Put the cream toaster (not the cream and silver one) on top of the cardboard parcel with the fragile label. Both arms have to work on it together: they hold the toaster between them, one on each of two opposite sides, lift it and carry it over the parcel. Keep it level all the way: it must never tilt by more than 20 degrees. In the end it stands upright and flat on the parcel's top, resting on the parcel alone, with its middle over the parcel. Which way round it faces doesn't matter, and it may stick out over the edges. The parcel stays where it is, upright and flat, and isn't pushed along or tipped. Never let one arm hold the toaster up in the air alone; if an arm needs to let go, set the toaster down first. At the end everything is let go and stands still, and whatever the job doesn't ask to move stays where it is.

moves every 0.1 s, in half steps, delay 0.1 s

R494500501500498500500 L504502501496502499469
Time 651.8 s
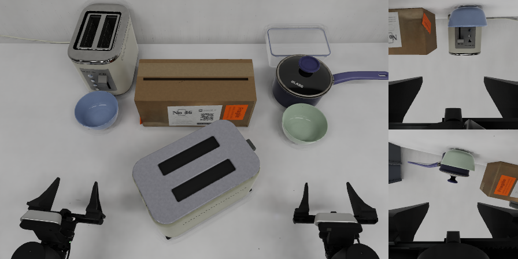C562 R577666302508507599402521506088 L428663304510504599401499510088

R487498501498494500500 L508502502493506496469
R477500501496488501500 L516502502484512490483
R467500501495482503500 L524500503478516487500
R457504498493476503500 L529502507471520483500
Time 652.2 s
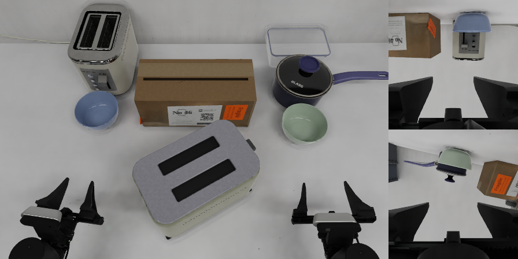C562 R575666302504508600402521502088 L430664304515511598401503515058

R453504497491476504500 L531502507470520481500
R453504497491476504500 L531500509470520479500
R454506496493476505500 L530500511468518478500
R454506494493474505500 L528500513468518476500
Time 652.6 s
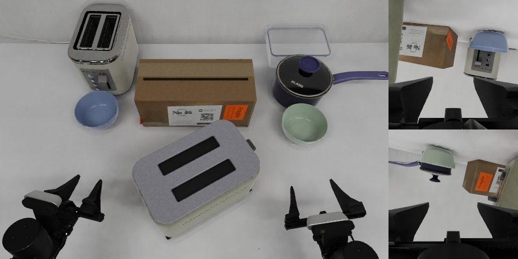C562 R566666302487512598403519485088 L436665306531530590406521526058

R454506494493474505500 L527498515468516476500
R455504492493474505500 L527498516467516476500
R455504490493476505500 L527496518467516476500
R456504488493476505500 L526496520467516474500
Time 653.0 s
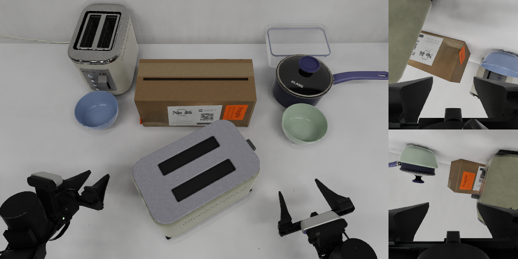C562 R558667300471515595406516469088 L441665309546543578413541528058

R456508486493476505500 L526498522469516474500
R456508486493476505500 L524498522469516474500
R457508484493476503500 L524498522469516474500
R457506484495474503500 L526498522469518474500
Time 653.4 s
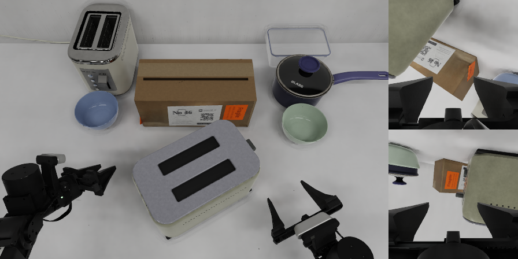C562 R551668298459517590411513457088 L445665313558549565423558526058

R457504484495474505500 L528500523469518472500
R457502482495474503500 L528502519469518472500
R457500482495476503500 L529502517469518472500
R457500480495476503500 L532502513469518472500
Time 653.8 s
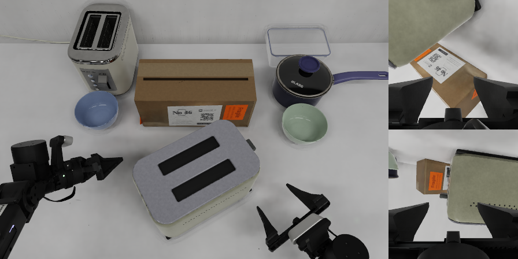C562 R542670295444520580420510441088 L450666318574550545438576519058

R459498480495476503500 L536502512471520473500
R459496480495476505500 L539504507469520472500
R459494480495474505500 L540504505469520472500
R457492480493474503500 L541502501470520470500
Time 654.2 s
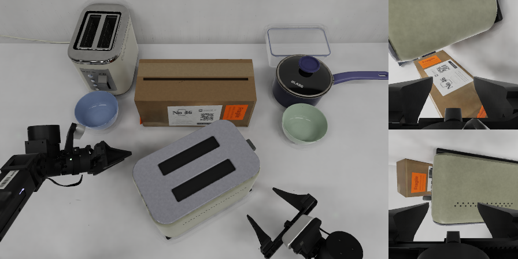C562 R535670291432522570429506430088 L457667321586543526453588509058

R457492480493474503500 L542500497472520471500
R474494488498484502500 L528498496482514481500
R478494491498486502500 L523498497485512484500
R476494488498486502500 L525498500485512484500
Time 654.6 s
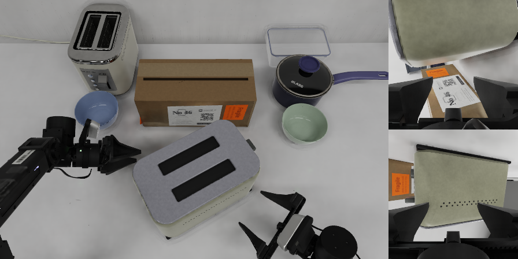C562 R529670289424524561438503422088 L463668321593534512465594500058

R474494488498484502500 L528500496484512482500
R481494492498490502500 L517498496489508487500
R485494493498490502500 L513498499492506490500
R485496493498490502500 L515498499492506490500
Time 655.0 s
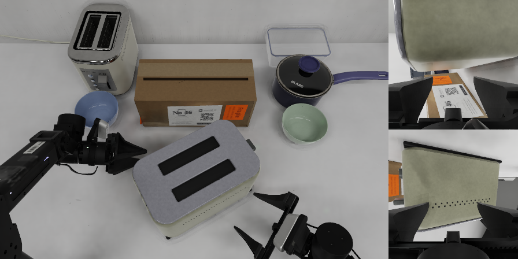C562 R526669287421524556443502418088 L467668320596529505472596494058

R483496492498490502500 L517500498489508487500
R485494493498492502500 L515498499489506487500
R487494495498492502500 L513498499490506490500
R487498495498492502500 L511498498494504492500
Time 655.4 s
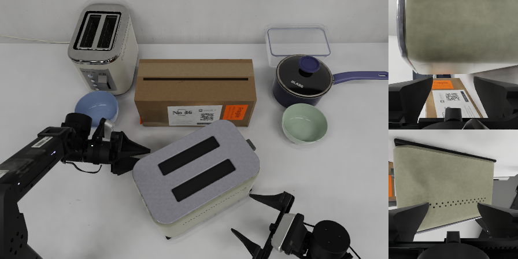C562 R524669286418525551447500415088 L470668320597524500477597489058

R491498496498494502500 L507500497495502495500
R495496497
R497496497
hold
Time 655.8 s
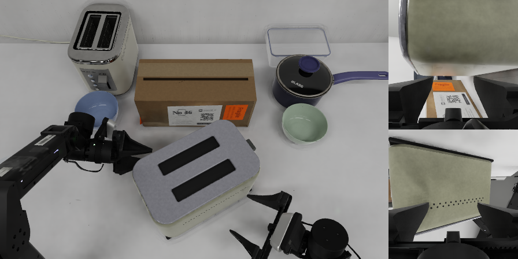C562 R523669285417525549449500414088 L471668320598522499478597488058

hold
hold
hold
hold
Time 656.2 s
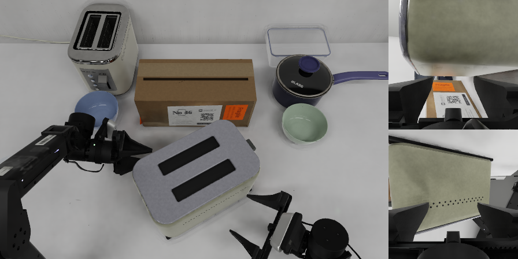C562 R523669285416525549449499414088 L471668320598521498479597487058

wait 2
R495498513 L507500487500502498500
R490498524502502500500 L514498475
R495488530508502502500 L515494471495502497500
R502482529512502503500 L512490474491502494500
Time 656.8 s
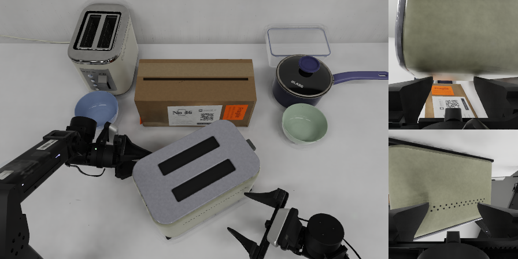C562 R521670287416526548450498414088 L472668317598521498479597487058

R505484532511494505500 L505488462485500493500
R506486538513486507500 L503486449481500492500
R504486546514480509500 L504486439480498489500
R499488547514476509500 L505486435480498487500
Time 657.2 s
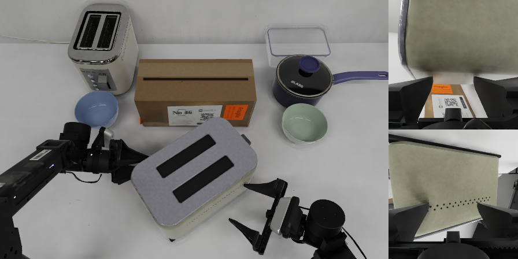C562 R522669293412522543455497411088 L470668314598521502480597484058

R494488544514474509500 L508486436480498487500
R500500500500500500500 L500500500500500500500
R500500500500500500500 L500500500500500500500
R505506489 L503500505
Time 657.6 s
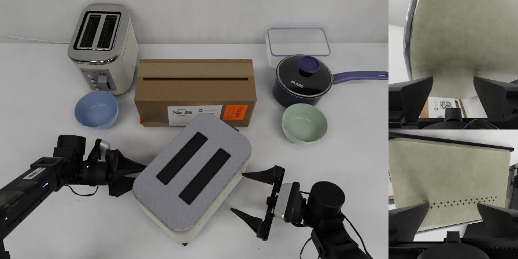C562 R522667297409518537462499408088 L469669308598519503482596478058

R505508497 L502498502
R501502494 L503498505
R503506497 L502496502
R502504498
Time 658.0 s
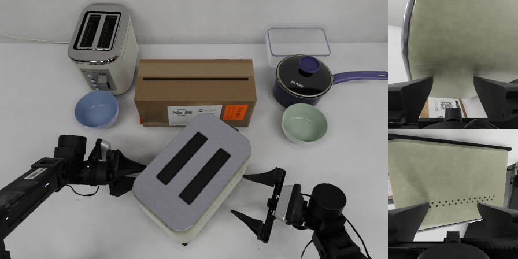C562 R523668296409518537462498408088 L469669308598519504482596478058

R502504498
R502504498
hold
hold
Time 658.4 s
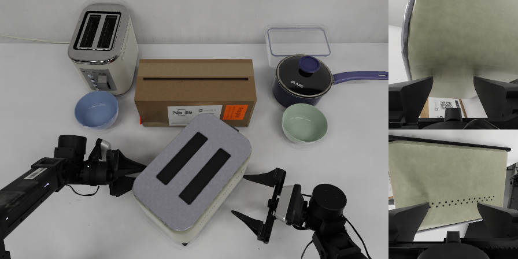C562 R523668296409519537462497408088 L469668308598520504482596478058

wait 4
R499498504502500500500 L504496491497502497500
R498494508504498501500 L510494482495506493500
R495492511506496501500 L509492478494506492500
R495490513505494503500 L509490471492506490500
R494492515507490504500 L509490463491504488500
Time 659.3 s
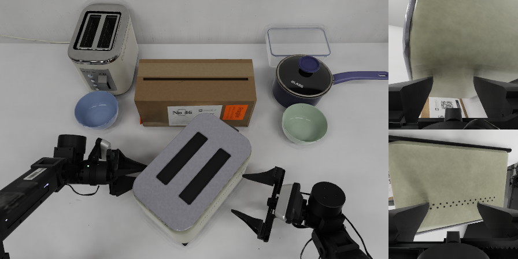C562 R522668297408518536463497407088 L469668308598520504482596478058

R494492519507488506500 L510488457489504485500
R493492521507486506500 L510490457489504487500
R490492524505486505500 L510490457489504487500
R486494524505486505500 L512490458489504487500
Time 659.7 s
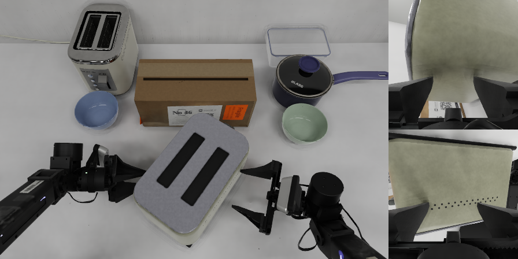C562 R522668300405515529471498404088 L469668304598518507484596476058

R485494521505484505500 L512490458489504487500
R482494516505482505500 L514492458488504489500
R480494514505482507500 L514492458488504489500
R479494512505480507500 L515494460490504490500
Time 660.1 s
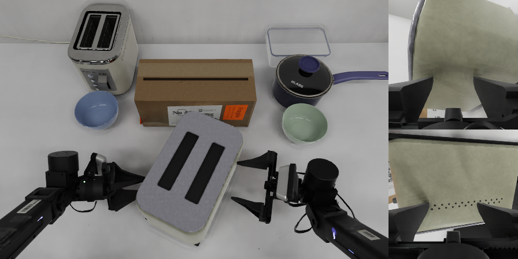C562 R521669305403512522477498403088 L469668300598516511487595472058

R477494509502478509500 L515494460490504490500
R474494504500476508500 L515496462490504490500
R473494502500474508500 L514496464492502492500
R471494500500474508500 L516498467492502492500
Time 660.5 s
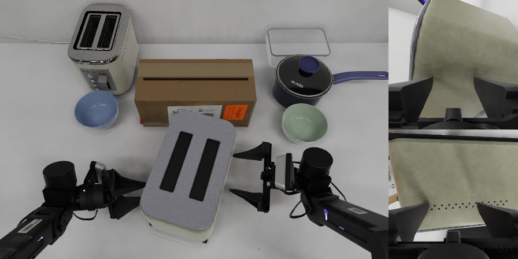C562 R519669311401507514486498401088 L470668296598513515492595469058

R470494495500472508500 L515498469492502492500
R469496493500472508500 L515496471495500493500
R465496490500470508500 L512498474495498495500
R466496486501472506500 L511500478495498495500
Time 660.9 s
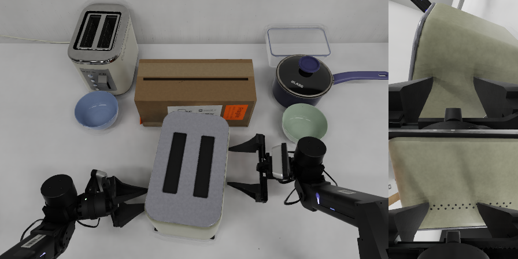C562 R517669314400504507493499400088 L471667293598511518496594466058

R469498483499474506500 L512498482497498495500
R472498479499476506500 L511498488
R473498475499478504500 L508498492
R482498481498486502500 L502500500500496500500
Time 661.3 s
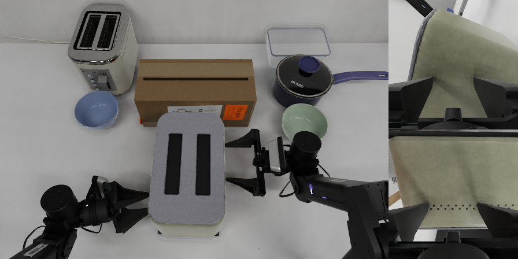C562 R516669317400501502498500400088 L473667291598509520499593463058

R491500488498492502500 L496502509502492500500
R500500490498494502500 L487502511502492500500
R508500492 L479502512502492500500
R514500485500496502500 L478500526512496501500
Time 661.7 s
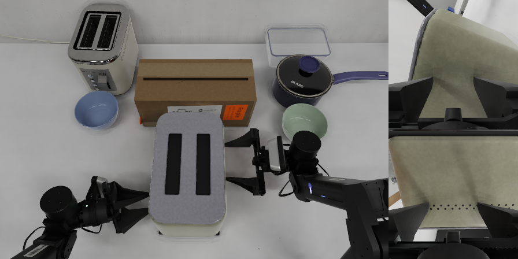C562 R516668316400501500500499400088 L472667291597509522500593464058

R516500485500502502500 L481498539522500501500
R510498482 L486494554535502500500
R506494481 L489494555541504499500
R504496484498502502500 L491494541535502500500
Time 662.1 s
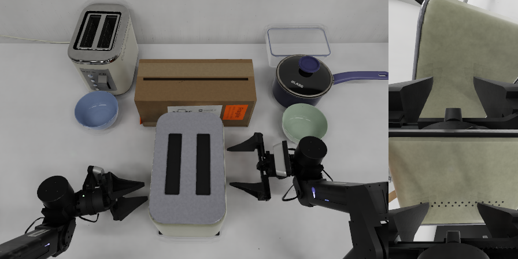C562 R518668312400500500500499400088 L469668300598505521500597477058

R503498488 L494492534531502501500
R500500490 L495496532525502500500
R500500492 L495500532522500501500
R499500494500502502500 L496498526518500500500
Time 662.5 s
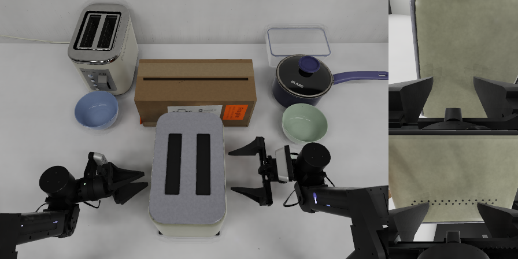C562 R519668310400499500500499400088 L469667306598501519500600493058

R499500496 L497500522515500499500
R500500498 L497500514510498500500
R500500498 L495500513510498500500
R501500496 L494502517510498500500
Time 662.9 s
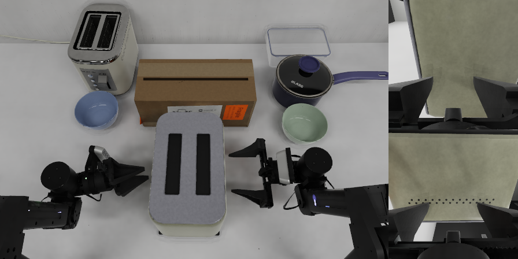C562 R519667309400498500500500400088 L469666309598500517500600500058

R501500496 L494504519512498501500
R501500496 L494502515510498500500
L496502509506496499500
L497502503
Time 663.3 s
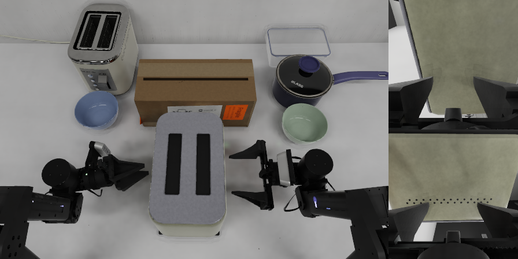C562 R519667308400498500500499400088 L469666311599499517500600506058

L495502503
L495504503
L495504503
L498504502
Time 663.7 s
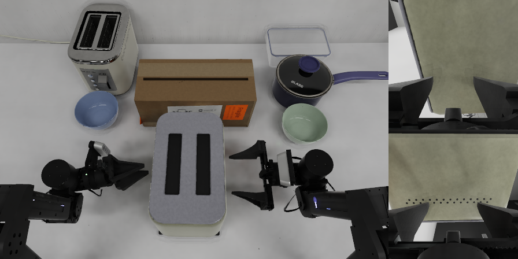C562 R519667308400498500500499400088 L468666311599499517500600507058

L497502503
hold
hold
hold
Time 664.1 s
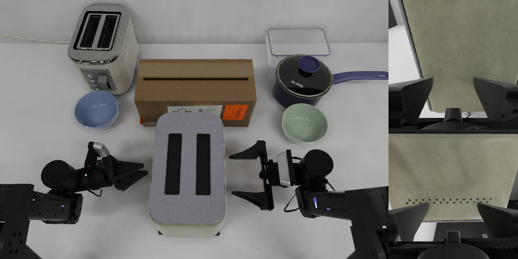C562 R519667308400498500500499400088 L468667312598499518500600506058

hold
R494500507500504502500 L512500503500502500500
R491498510 L523502505
R484498507 L528502504
R481498504 L524500503
R480500499 L519500498500502500500
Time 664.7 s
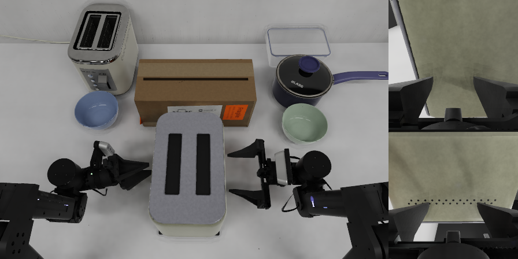C562 R517667309400498502498499400088 L472667312598499517500600505058

R482502498 L517498496502504500500
R484498496502498500500 L516496491504508501500
R487496495504496501500 L516494491504510501500
R483492492504494501500 L520492486506512501500
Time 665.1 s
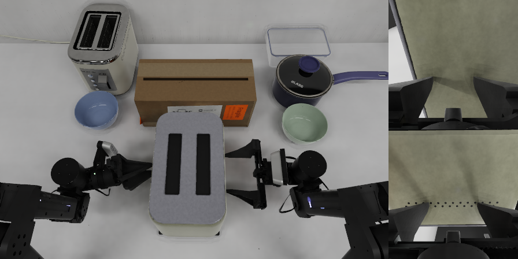C562 R515667309400498503498498400088 L473667312599499516500600505058

R483494492504496501500 L520494486506510499500
R479490491506494501500 L522492483508514500500
R476488488508492502500 L527488480508518500500
R475486486507492504500 L530488478508518500500
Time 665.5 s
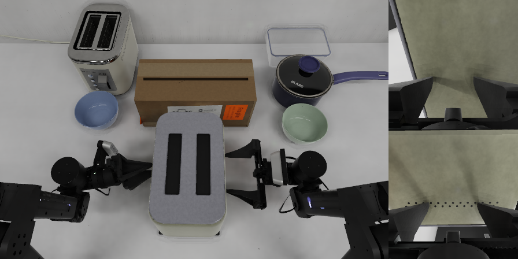C562 R515667309400497503497498400088 L473667312599499515500600505058

R475488486510492502500 L528488478508516500500
R475486486510492502500 L528488478508516500500
R475488486508492502500 L528488478508516500500
R475488486508492502500 L528488478508516500500
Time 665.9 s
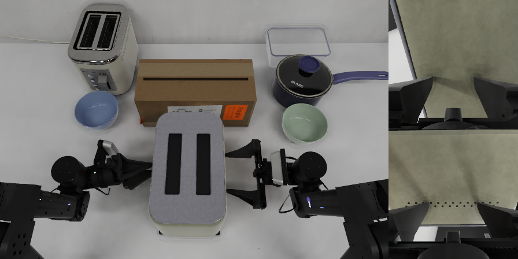C562 R515667309400497503497498400088 L473667312599499515500600505058

R475488486508492502500 L528488478508516500500
R475486486510492502500 L528488478508516500500
R475486486510492502500 L528488478508516500500
R475488486508492502500 L528488478508516500500
R471482483512490503500 L533484473513518499500
R468478480514488503500 L536482467515522499500
R464476479516488504500 L539478466516524500500
R462472477518486504500 L541476462517526498500
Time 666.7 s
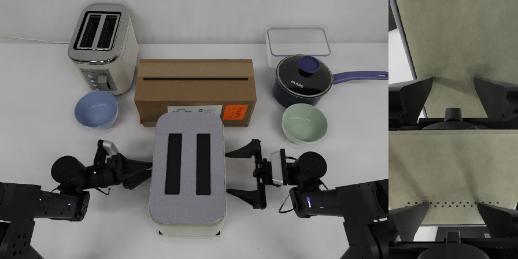C562 R515667309400497503497498400088 L473667312599499515500600505059

R460470478519486504500 L544474461519526498500
R460466478521486505500 L544472461521526499500
R460462478523486505500 L544468461523526499500
R460458478525488506500 L543464463525526498500
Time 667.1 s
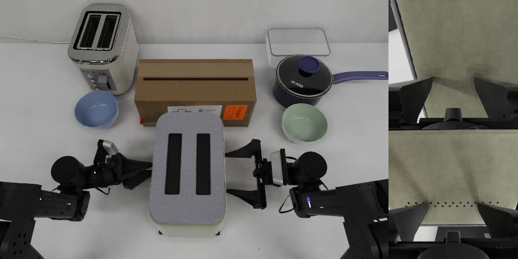C562 R515667309400497503497498400088 L473667312599499515500600505059

R460454478525488506500 L543460463525526498500
R460452478527488506500 L544456461527526498500
R460442478527486506500 L544446461527526498500
R460434478525486506500 L542440460525526498500
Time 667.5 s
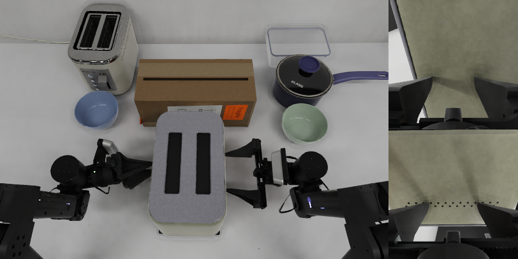C562 R515665309400497503497498400088 L473665312599499515500600505059

R460424477525486506500 L542430458525526498500
R461420475525486506500 L542424458525526500500
R461418475525486506500 L542422458525526500500
R460418477525486506500 L542422458525526500500
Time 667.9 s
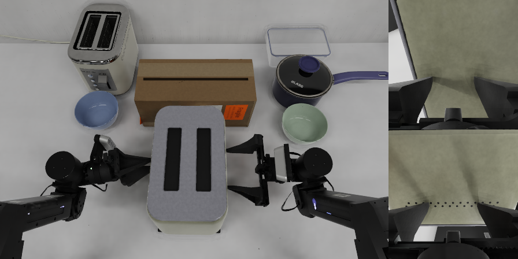C562 R515659309400496503497499400088 L473659312599499515500600506059

R461418475523486505500 L542422458523526497500
R461416475523486505500 L541420456523528497500
R461416473523488505500 L541418456525528498500
R461414473525486506500 L541416454525528500500
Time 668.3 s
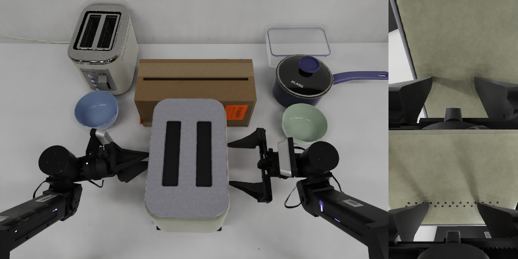C562 R515650309400496503497499400088 L473650312599499515501600506059

R461414473525486506500 L541416454525526500500
R462414471525486506500 L539416454525526500500
R462414471523486505500 L540416452525528498500
R462412471525486506500 L540416452525528498500
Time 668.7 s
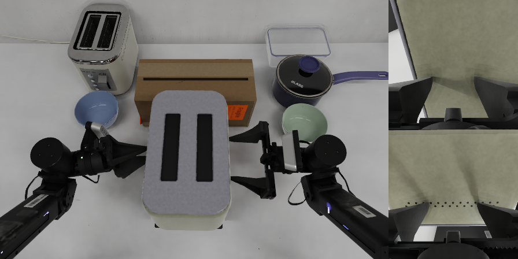C562 R515644309400496503497499400088 L474644312599499515500600505059

R462412471525486506500 L539414454525528498500
R462412471525486506500 L539412454525528500500
R461414475526486504500 L541414456525528500500
R460416477526486504500 L542416458527528500500
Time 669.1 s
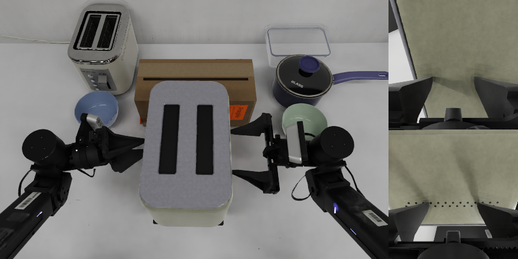C562 R515635311400496504497498400088 L474635314599499515500600505059

R460418478525486506500 L542418460527528498500
R457418480525484506500 L544420461527528498500
R457420482525484506500 L545422463527530498500
R457426484525484506500 L547426466525530500500
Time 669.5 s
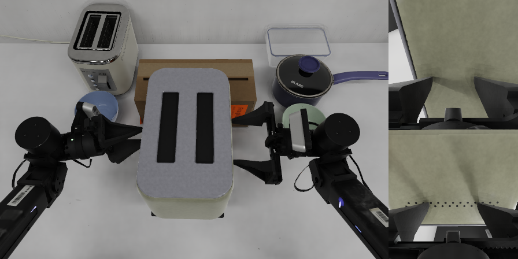C562 R515628314400496504496500400088 L474628317599499516500600506059

R454432485523484505500 L547430466525530500500
R452432485524484503500 L549434466525532500500
R450436484526482504500 L551436467527532498500
R448438484526482504500 L553438465527534498500
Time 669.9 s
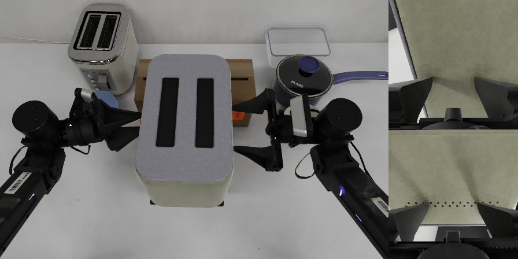C562 R515624319400496505496499400088 L473624323599499516500600505059

R447442482525480506500 L556442464527534500500
R445444479525480506500 L556444460527534500500
R443446479528480504500 L559446458527536498500
R441446478528480504500 L563448459529536498500
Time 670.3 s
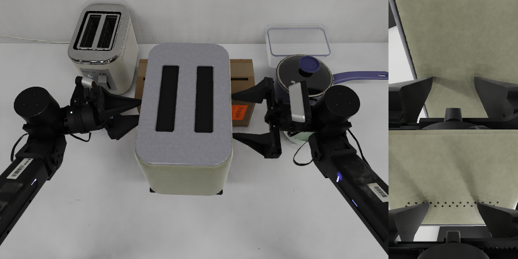C562 R515623325400496505495498400088 L473623328599499517500600504059

R439448478528478504500 L563446459529536498500
R438448475528478504500 L565446458529538500500
R436448475528478504500 L568448456529538500500
R434448475527476506500 L570448453529538500500
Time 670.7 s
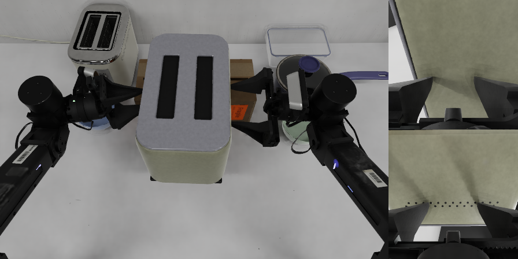C562 R515623332400497506494498400088 L473623336599499517500600504059

R430448474527476506500 L573448451529538498500
R429446471528476504500 L575448452529540498500
R427444469528476504500 L577444450529540498500
R424444466528476504500 L578444448529542500500
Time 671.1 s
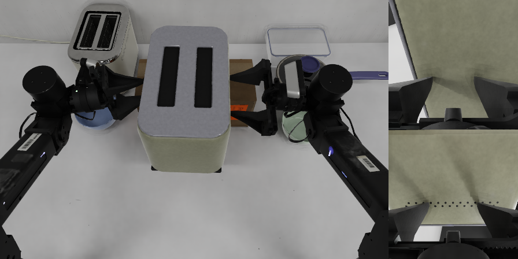C562 R515623338400496506494498400088 L473623342599499517500600504059

R422446466528476504500 L582448447529542500500
R420448465528474504500 L584448446529542500500
R418448465528474504500 L586450446529542498500
R414448464528474504500 L589450444527542498500
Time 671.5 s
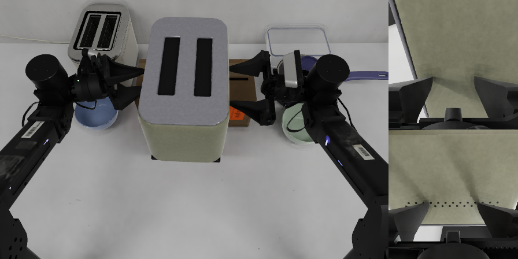C562 R515623343400496506494498400088 L473623347599499516500600505059

R412446461528472504500 L589448443527542500500
R410446461528472504500 L592446441529542500500
R411446459528472504500 L593446441529542500500
R409448459528474504500 L595448442529542500500
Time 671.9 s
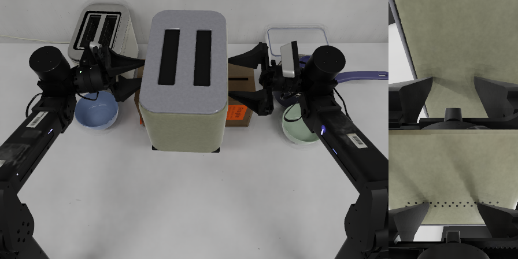C562 R515623349400496506494498400088 L473623354599499517500600505059

R409448459528474504500 L593448441527542500500
R409446459528474504500 L593450441527542500500
R409446459528474504500 L593448441527542500500
R409446459526474504500 L593448441527542500500
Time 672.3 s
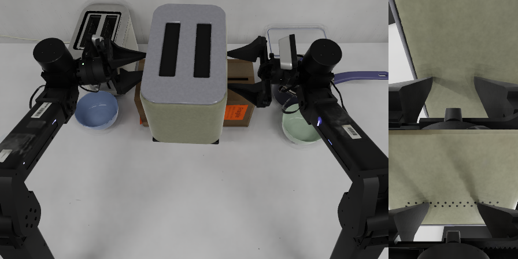C562 R515624356400496506494499400088 L473624360599499516500600505059

R409448459526474504500 L594450440527540500500
R409448457526474504500 L594450440527540500500
R409452457526474504500 L596454440527540500500
R411454457528476504500 L596456440527540500500
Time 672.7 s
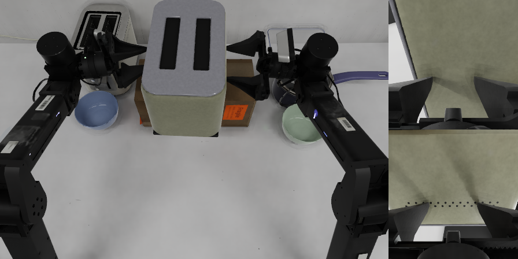C562 R515625361400496506494498400088 L473625365599499516500600505059

R410456455528476504500 L594458438527538500500
R410456455528476504500 L594458438527538500500
R407454456526474504500 L596456440527538500500
R405454458524474503500 L599454443525538500500
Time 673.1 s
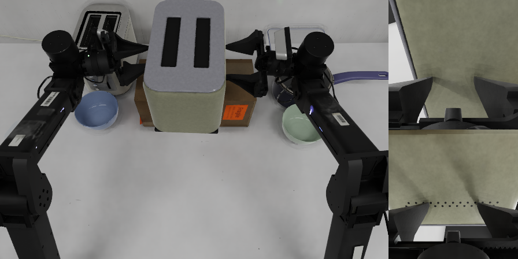C562 R515628364400496506494498400088 L473628368599499515500600504059

R404454455524474503500 L601454443523538499500
R402456455520476503500 L603456446520536501500
R401462457518476502500 L600462447518534500500
R400468461514476501500 L599468453516530500500
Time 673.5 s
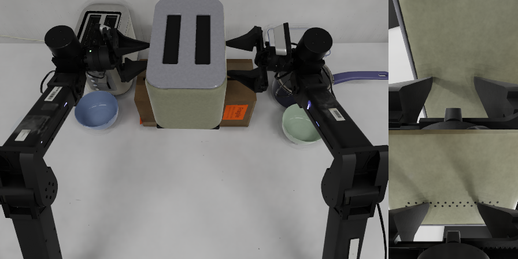C562 R515628368400496503497498400088 L473628371599500511500600505059

R407474458512478501500 L593474454515528499500
R413480458510482502500 L586480454511524498500
R417484458510484502500 L582484457508520500500
R421486459508484502500 L577486458508520500500
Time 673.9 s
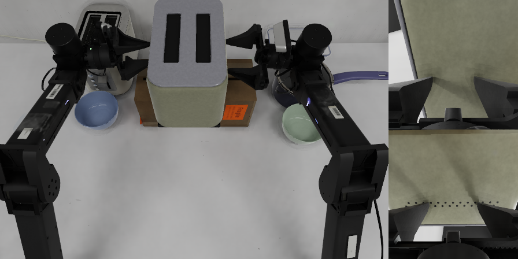C562 R515629368400497502498498400088 L473628371600499508500600505059

R425488462506484501500 L573488461506518499500
R430492463506486501500 L568490462506518499500
R434494464504486501500 L564494463504516501500
R438496467504486501500 L559496466502516500500
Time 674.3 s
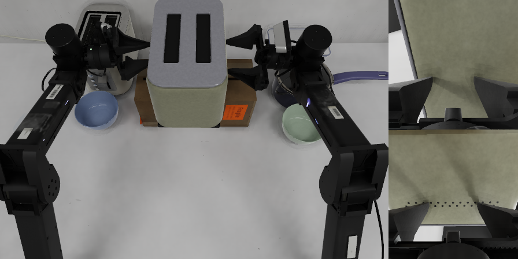C562 R515629368400496503497499400088 L473628371600499509500600506059

R438496467504486501500 L559496466502516500500
R438496467504486501500 L559496466502518500500
R438496467504484499500 L559496466502518500500
R437496469504484499500 L559496466502518500500
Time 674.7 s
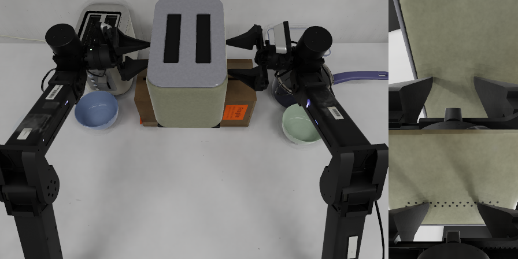C562 R516629368400496503497499400088 L473628371600499509500600506059

R437496469504484499500 L559496466502518500500
R438496467504484501500 L559496466502518500500
R438496467504486501500 L559496466504518501500
R438496467504486501500 L559496466504518501500
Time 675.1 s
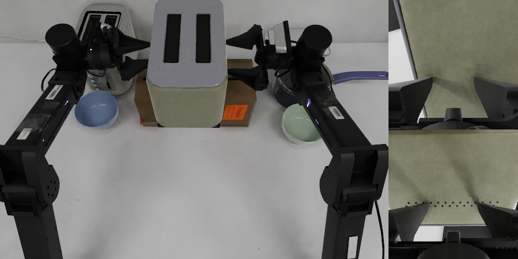C562 R515629368400496503497499400088 L473628371600499509500600506059

R437496469504484501500 L559496466502518500500
R437496469504484501500 L559496466502518500500
R438496467504484499500 L559496466502518500500
R438496467504484499500 L559496466502518500500
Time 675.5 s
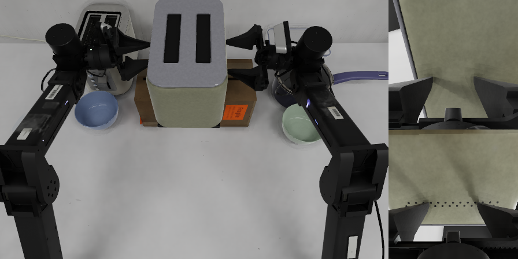C562 R516629368400496503497499400088 L473628371600500509500600506059

R438496467504484499500 L559496466502518500500
R438496467504484501500 L559496466502518500500
R438496467504486501500 L559496466502518500500
R438496467504484501500 L559496466502518500500
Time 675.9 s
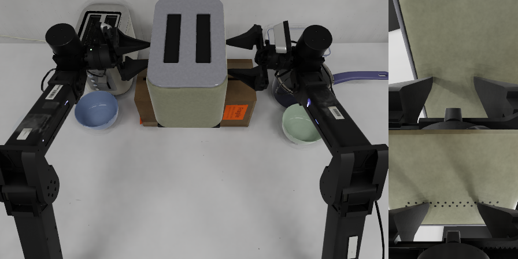C562 R516629368400496503497499400088 L473628371600500509500600506059

R437496469504484501500 L559496466502518500500
R437496469504484499500 L559496466502518500500
R438496467504484499500 L559496466502518500500
R438496467504486501500 L559496466502518500500
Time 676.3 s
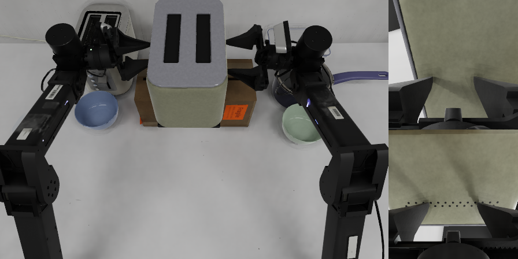C562 R516629368400496503497499400088 L473628371600500509500600506059

R438496467504486501500 L559496466502518500500
R438496467504486501500 L559496466502518500500
R437496469502484498500 L559496466502518500500
R437496469502484498500 L559496466502518500500
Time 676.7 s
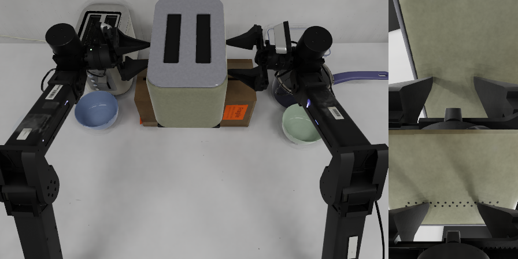C562 R516629368400496503497499400088 L473628371600500509500600506058

R437496469502484500500 L559496466502518500500
R438496467504486501500 L559496466502518500500
R438496467504486501500 L559496466502518500500
R437496469504484501500 L559496466502518500500
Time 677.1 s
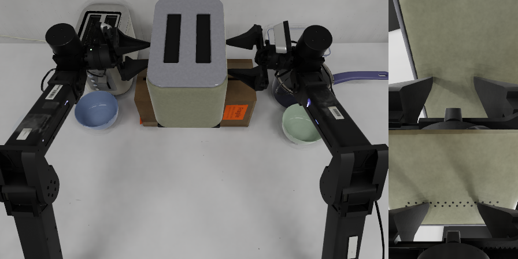C562 R516629368400496503497499400088 L473628371600500509500600506058

R437496469504484501500 L559496466502518500500
R438496467504484499500 L559496466502518500500
R438496467504484499500 L559496466502518500500
R438496467504484501500 L559496466502518500500
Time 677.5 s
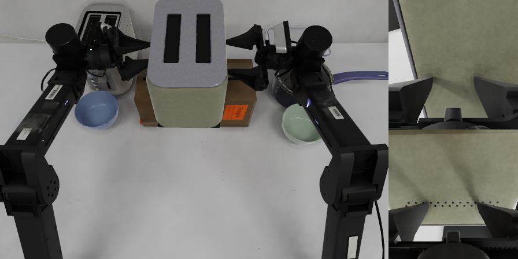C562 R516629368400496503497499400088 L473628371600500510500600506058

R438496467504484501500 L559496466502518500500
R438496467504484501500 L559496466502518500500
R438496467504484499500 L559496466502518500500
R438496467504484499500 L559496466502518500500
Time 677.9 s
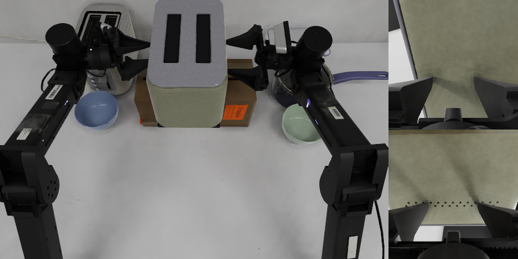C562 R516629368400496503497499400088 L473628371600500510500600506058

R438498467502484498500 L559496466502518500500
R438496467504484501500 L559496466502518500500
R438496467504486501500 L559496466502518500500
R438496467504484501500 L559496466502518500500
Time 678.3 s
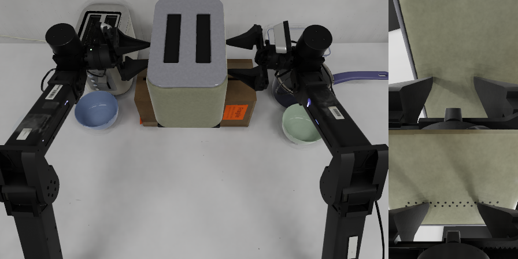C562 R516629368400496503497499400088 L473628371600500509500600506058

R437496469502484500500 L559496466502518500500
R437496469504484501500 L559496466502518500500
R438496467504484499500 L559496466504518501500
R438496467504484499500 L559496466504518501500
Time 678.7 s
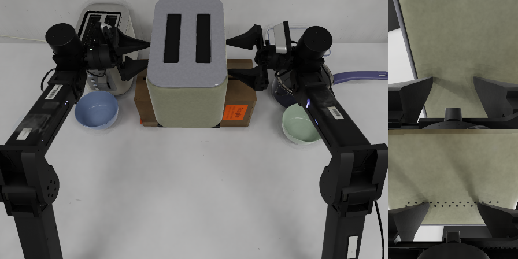C562 R516629368400496503497499400088 L473628371600500510500600506058

R438496467502486500500 L559496466504518499500
R438496467502484500500 L559496466502518498500
R437496469504484501500 L559494466502518500500
R437496469502484500500 L559496466502518500500
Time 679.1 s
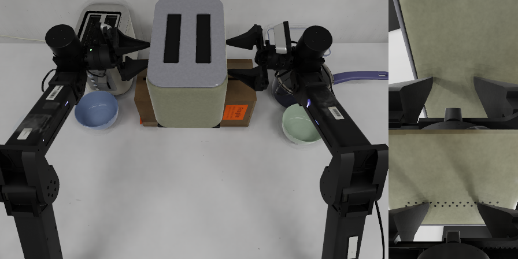C562 R516629368400496503497499400088 L473628371600499510500600506058

R438496467502484498500 L559496466502518500500
R438496467504484499500 L559496466504518501500
R438496467504484501500 L559496466504518501500
R438496467504484501500 L559496466502518500500
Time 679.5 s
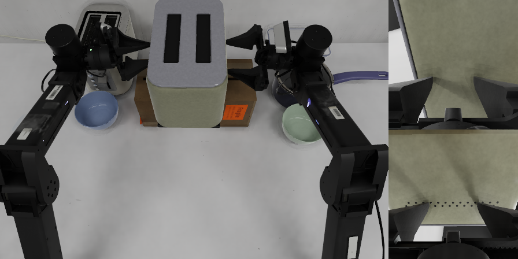C562 R516629368400496503497499400088 L473628371600499510500600506058

R438496467504484501500 L559496466502518500500
R438496467504484499500 L559496466502518500500
R438496467504484499500 L559496466502518500500
R438498467502486500500 L559496466502518500500
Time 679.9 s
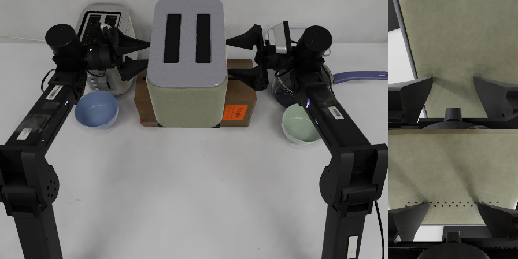C562 R516629368400496503497499400088 L473628371600499510500600506058

R438496467502486500500 L559496466502518500500
R437496469504484501500 L559496466502518500500
R437496469502484500500 L559496466502518500500
R437496469502484498500 L559496466502518500500
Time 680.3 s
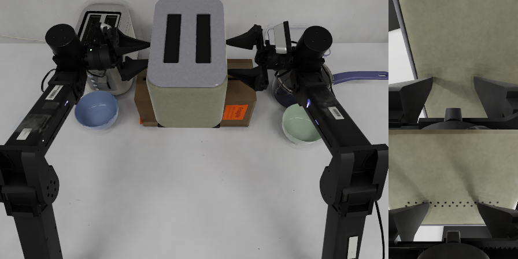C562 R516629368400496503497499400088 L473628371600499510500600506058

R437496469502484498500 L559496466502518500500
R438496467502484500500 L559496466502518500500
R436496467504486501500 L559496466502518500500
R438496467504486501500 L559496466504518501500
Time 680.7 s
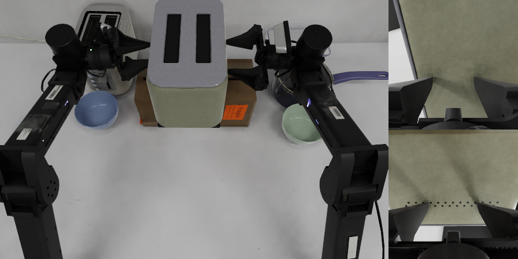C562 R516629368400496503497499400088 L473628371600499510500600506058

R437496469502484500500 L559496466502518500500
R437496469502484500500 L559496466502518500500
R437496469502484500500 L559496466502520500500
R436496467504484501500 L559496466502520500500
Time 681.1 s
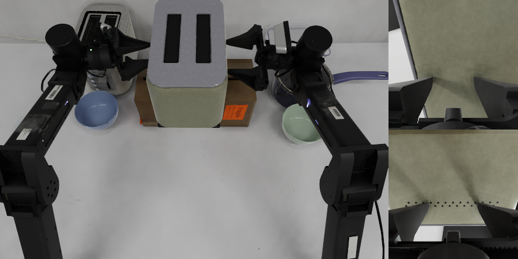C562 R516629368400496503497499400088 L473628371600499510500600506058

R436496467504484499500 L559496466502518500500
R438496467504484499500 L559496466502518500500
R437498469502486500500 L559496466502518500500
R438496467502486500500 L559496466502518500500
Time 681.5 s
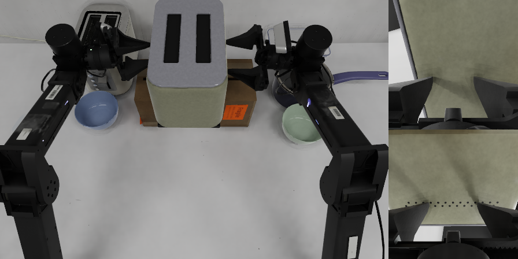C562 R516629368400496503497499400088 L473628371600499510500600506058

R438496467504484501500 L559496466502518500500
R437496469502484500500 L559496466502518500500
R437496469502484500500 L559496466502518500500
R438496467502484498500 L559496466502518500500
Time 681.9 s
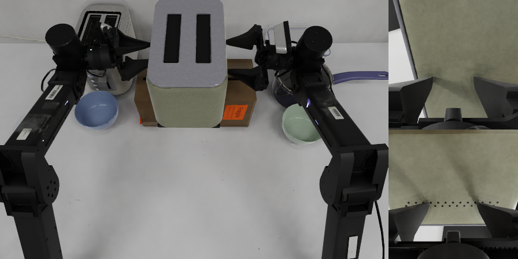C562 R516629368400496503497499400088 L473628371600499510500600506058

R438496467504484499500 L559496466502518500500
R438498467502484500500 L559496466502518500500
R438496467502484500500 L559496466502518500500
R438496467504484501500 L559496466502518500500
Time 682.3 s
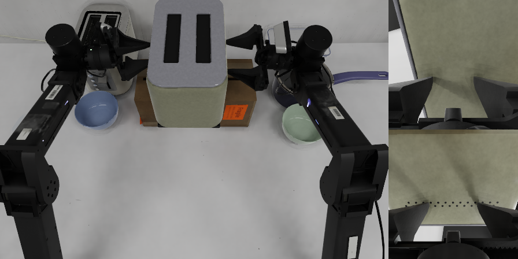C562 R516629368400496503497499400088 L473628371600499510500600506058

R437496469504484501500 L559496466502518500500
R438496467504484499500 L559496466502518500500
R438496467504486499500 L559496466502518500500
R438498467502486500500 L559496466502518500500
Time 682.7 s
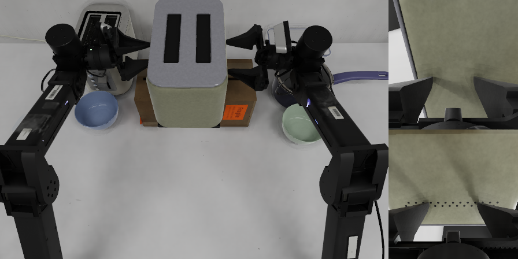C562 R516629368400496503497499400088 L473628371600499510500600506058

R437496469502484500500 L559496466502518500500
R437496469502484500500 L559496466502518500500
R463500483500490500500 L537500482500514500500
R489504495498496500500 L515502497498508500500
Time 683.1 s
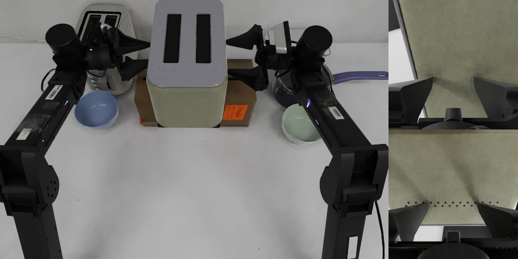C562 R516629368400496503497499400088 L473628371600499509500600506058

R506502499 L496502499498504500500
R524502501498498500500 L477502501
R539498492500506498500 L465498492500494502500
R543496483500514500500 L457496482500486502500
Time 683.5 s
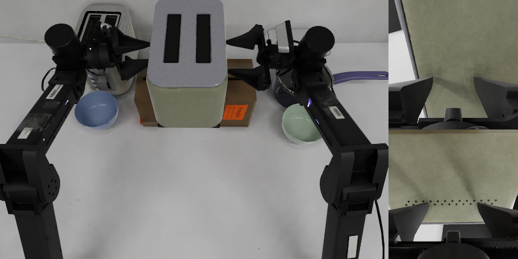C562 R519629368400497504496498400088 L471629370600500509500600504058

R531492470500514500500 L465492472502486500500
R520490468504512499500 L479490468504490499500
R515494473502510498500 L486494470502492500500
R513496478502508500500 L487492476502494500500
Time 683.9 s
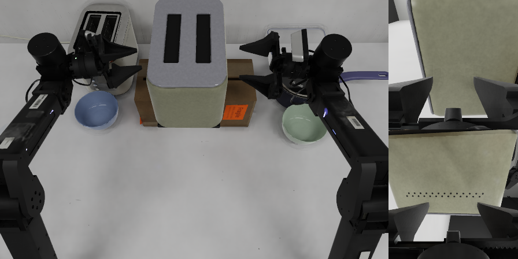C562 R524627361401497512488497401088 L465627365599500517500600504058

R509500490 L491494486
R506498491 L494498490
R505496487 L496500489502498500500
R506494485502502500500 L495496485
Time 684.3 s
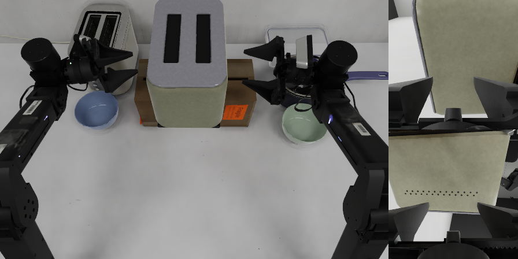C562 R526628359401497514486497401088 L464627362598500519499600503058

R506494485502504498500 L493494484504496501500
R505496487 L493496486
R505498489 L494496488
R503500495 L497498493
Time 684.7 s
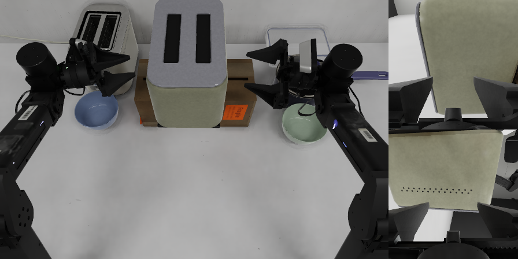C562 R527627356401497515485498401088 L463627359598500521499600504058

L501498496
hold
hold
hold
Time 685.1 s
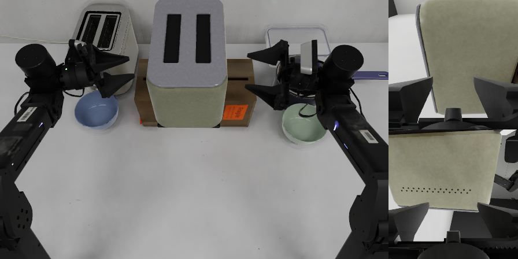C562 R527627356401497516485498401088 L463627359598500521499600504058

hold
hold
hold
hold
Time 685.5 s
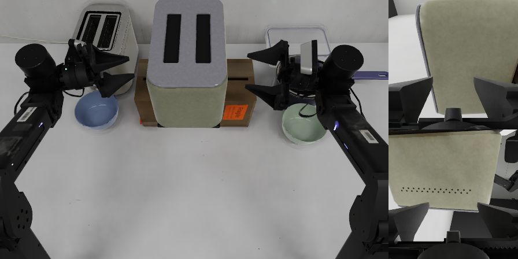C562 R527627356401497516484498401088 L463626359598500521499600505058

hold
hold
hold
hold
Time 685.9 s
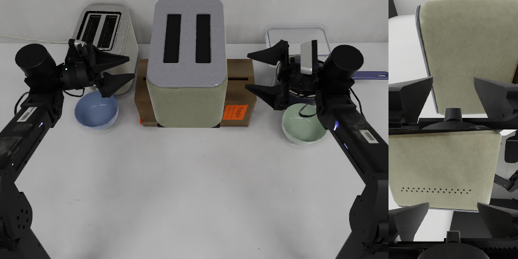C562 R527627356401497516484498401088 L463626359598500521499600505058

hold
hold
hold
hold
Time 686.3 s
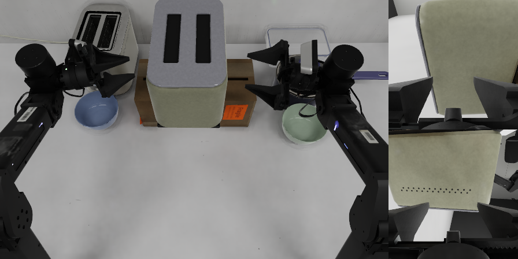C562 R527627356401497516484498401088 L463626359598500521499600505058

hold
hold
hold
hold
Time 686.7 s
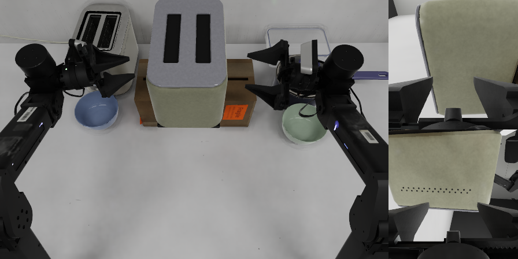C562 R527627356401497516484498401088 L463626359598500521499600505058

done
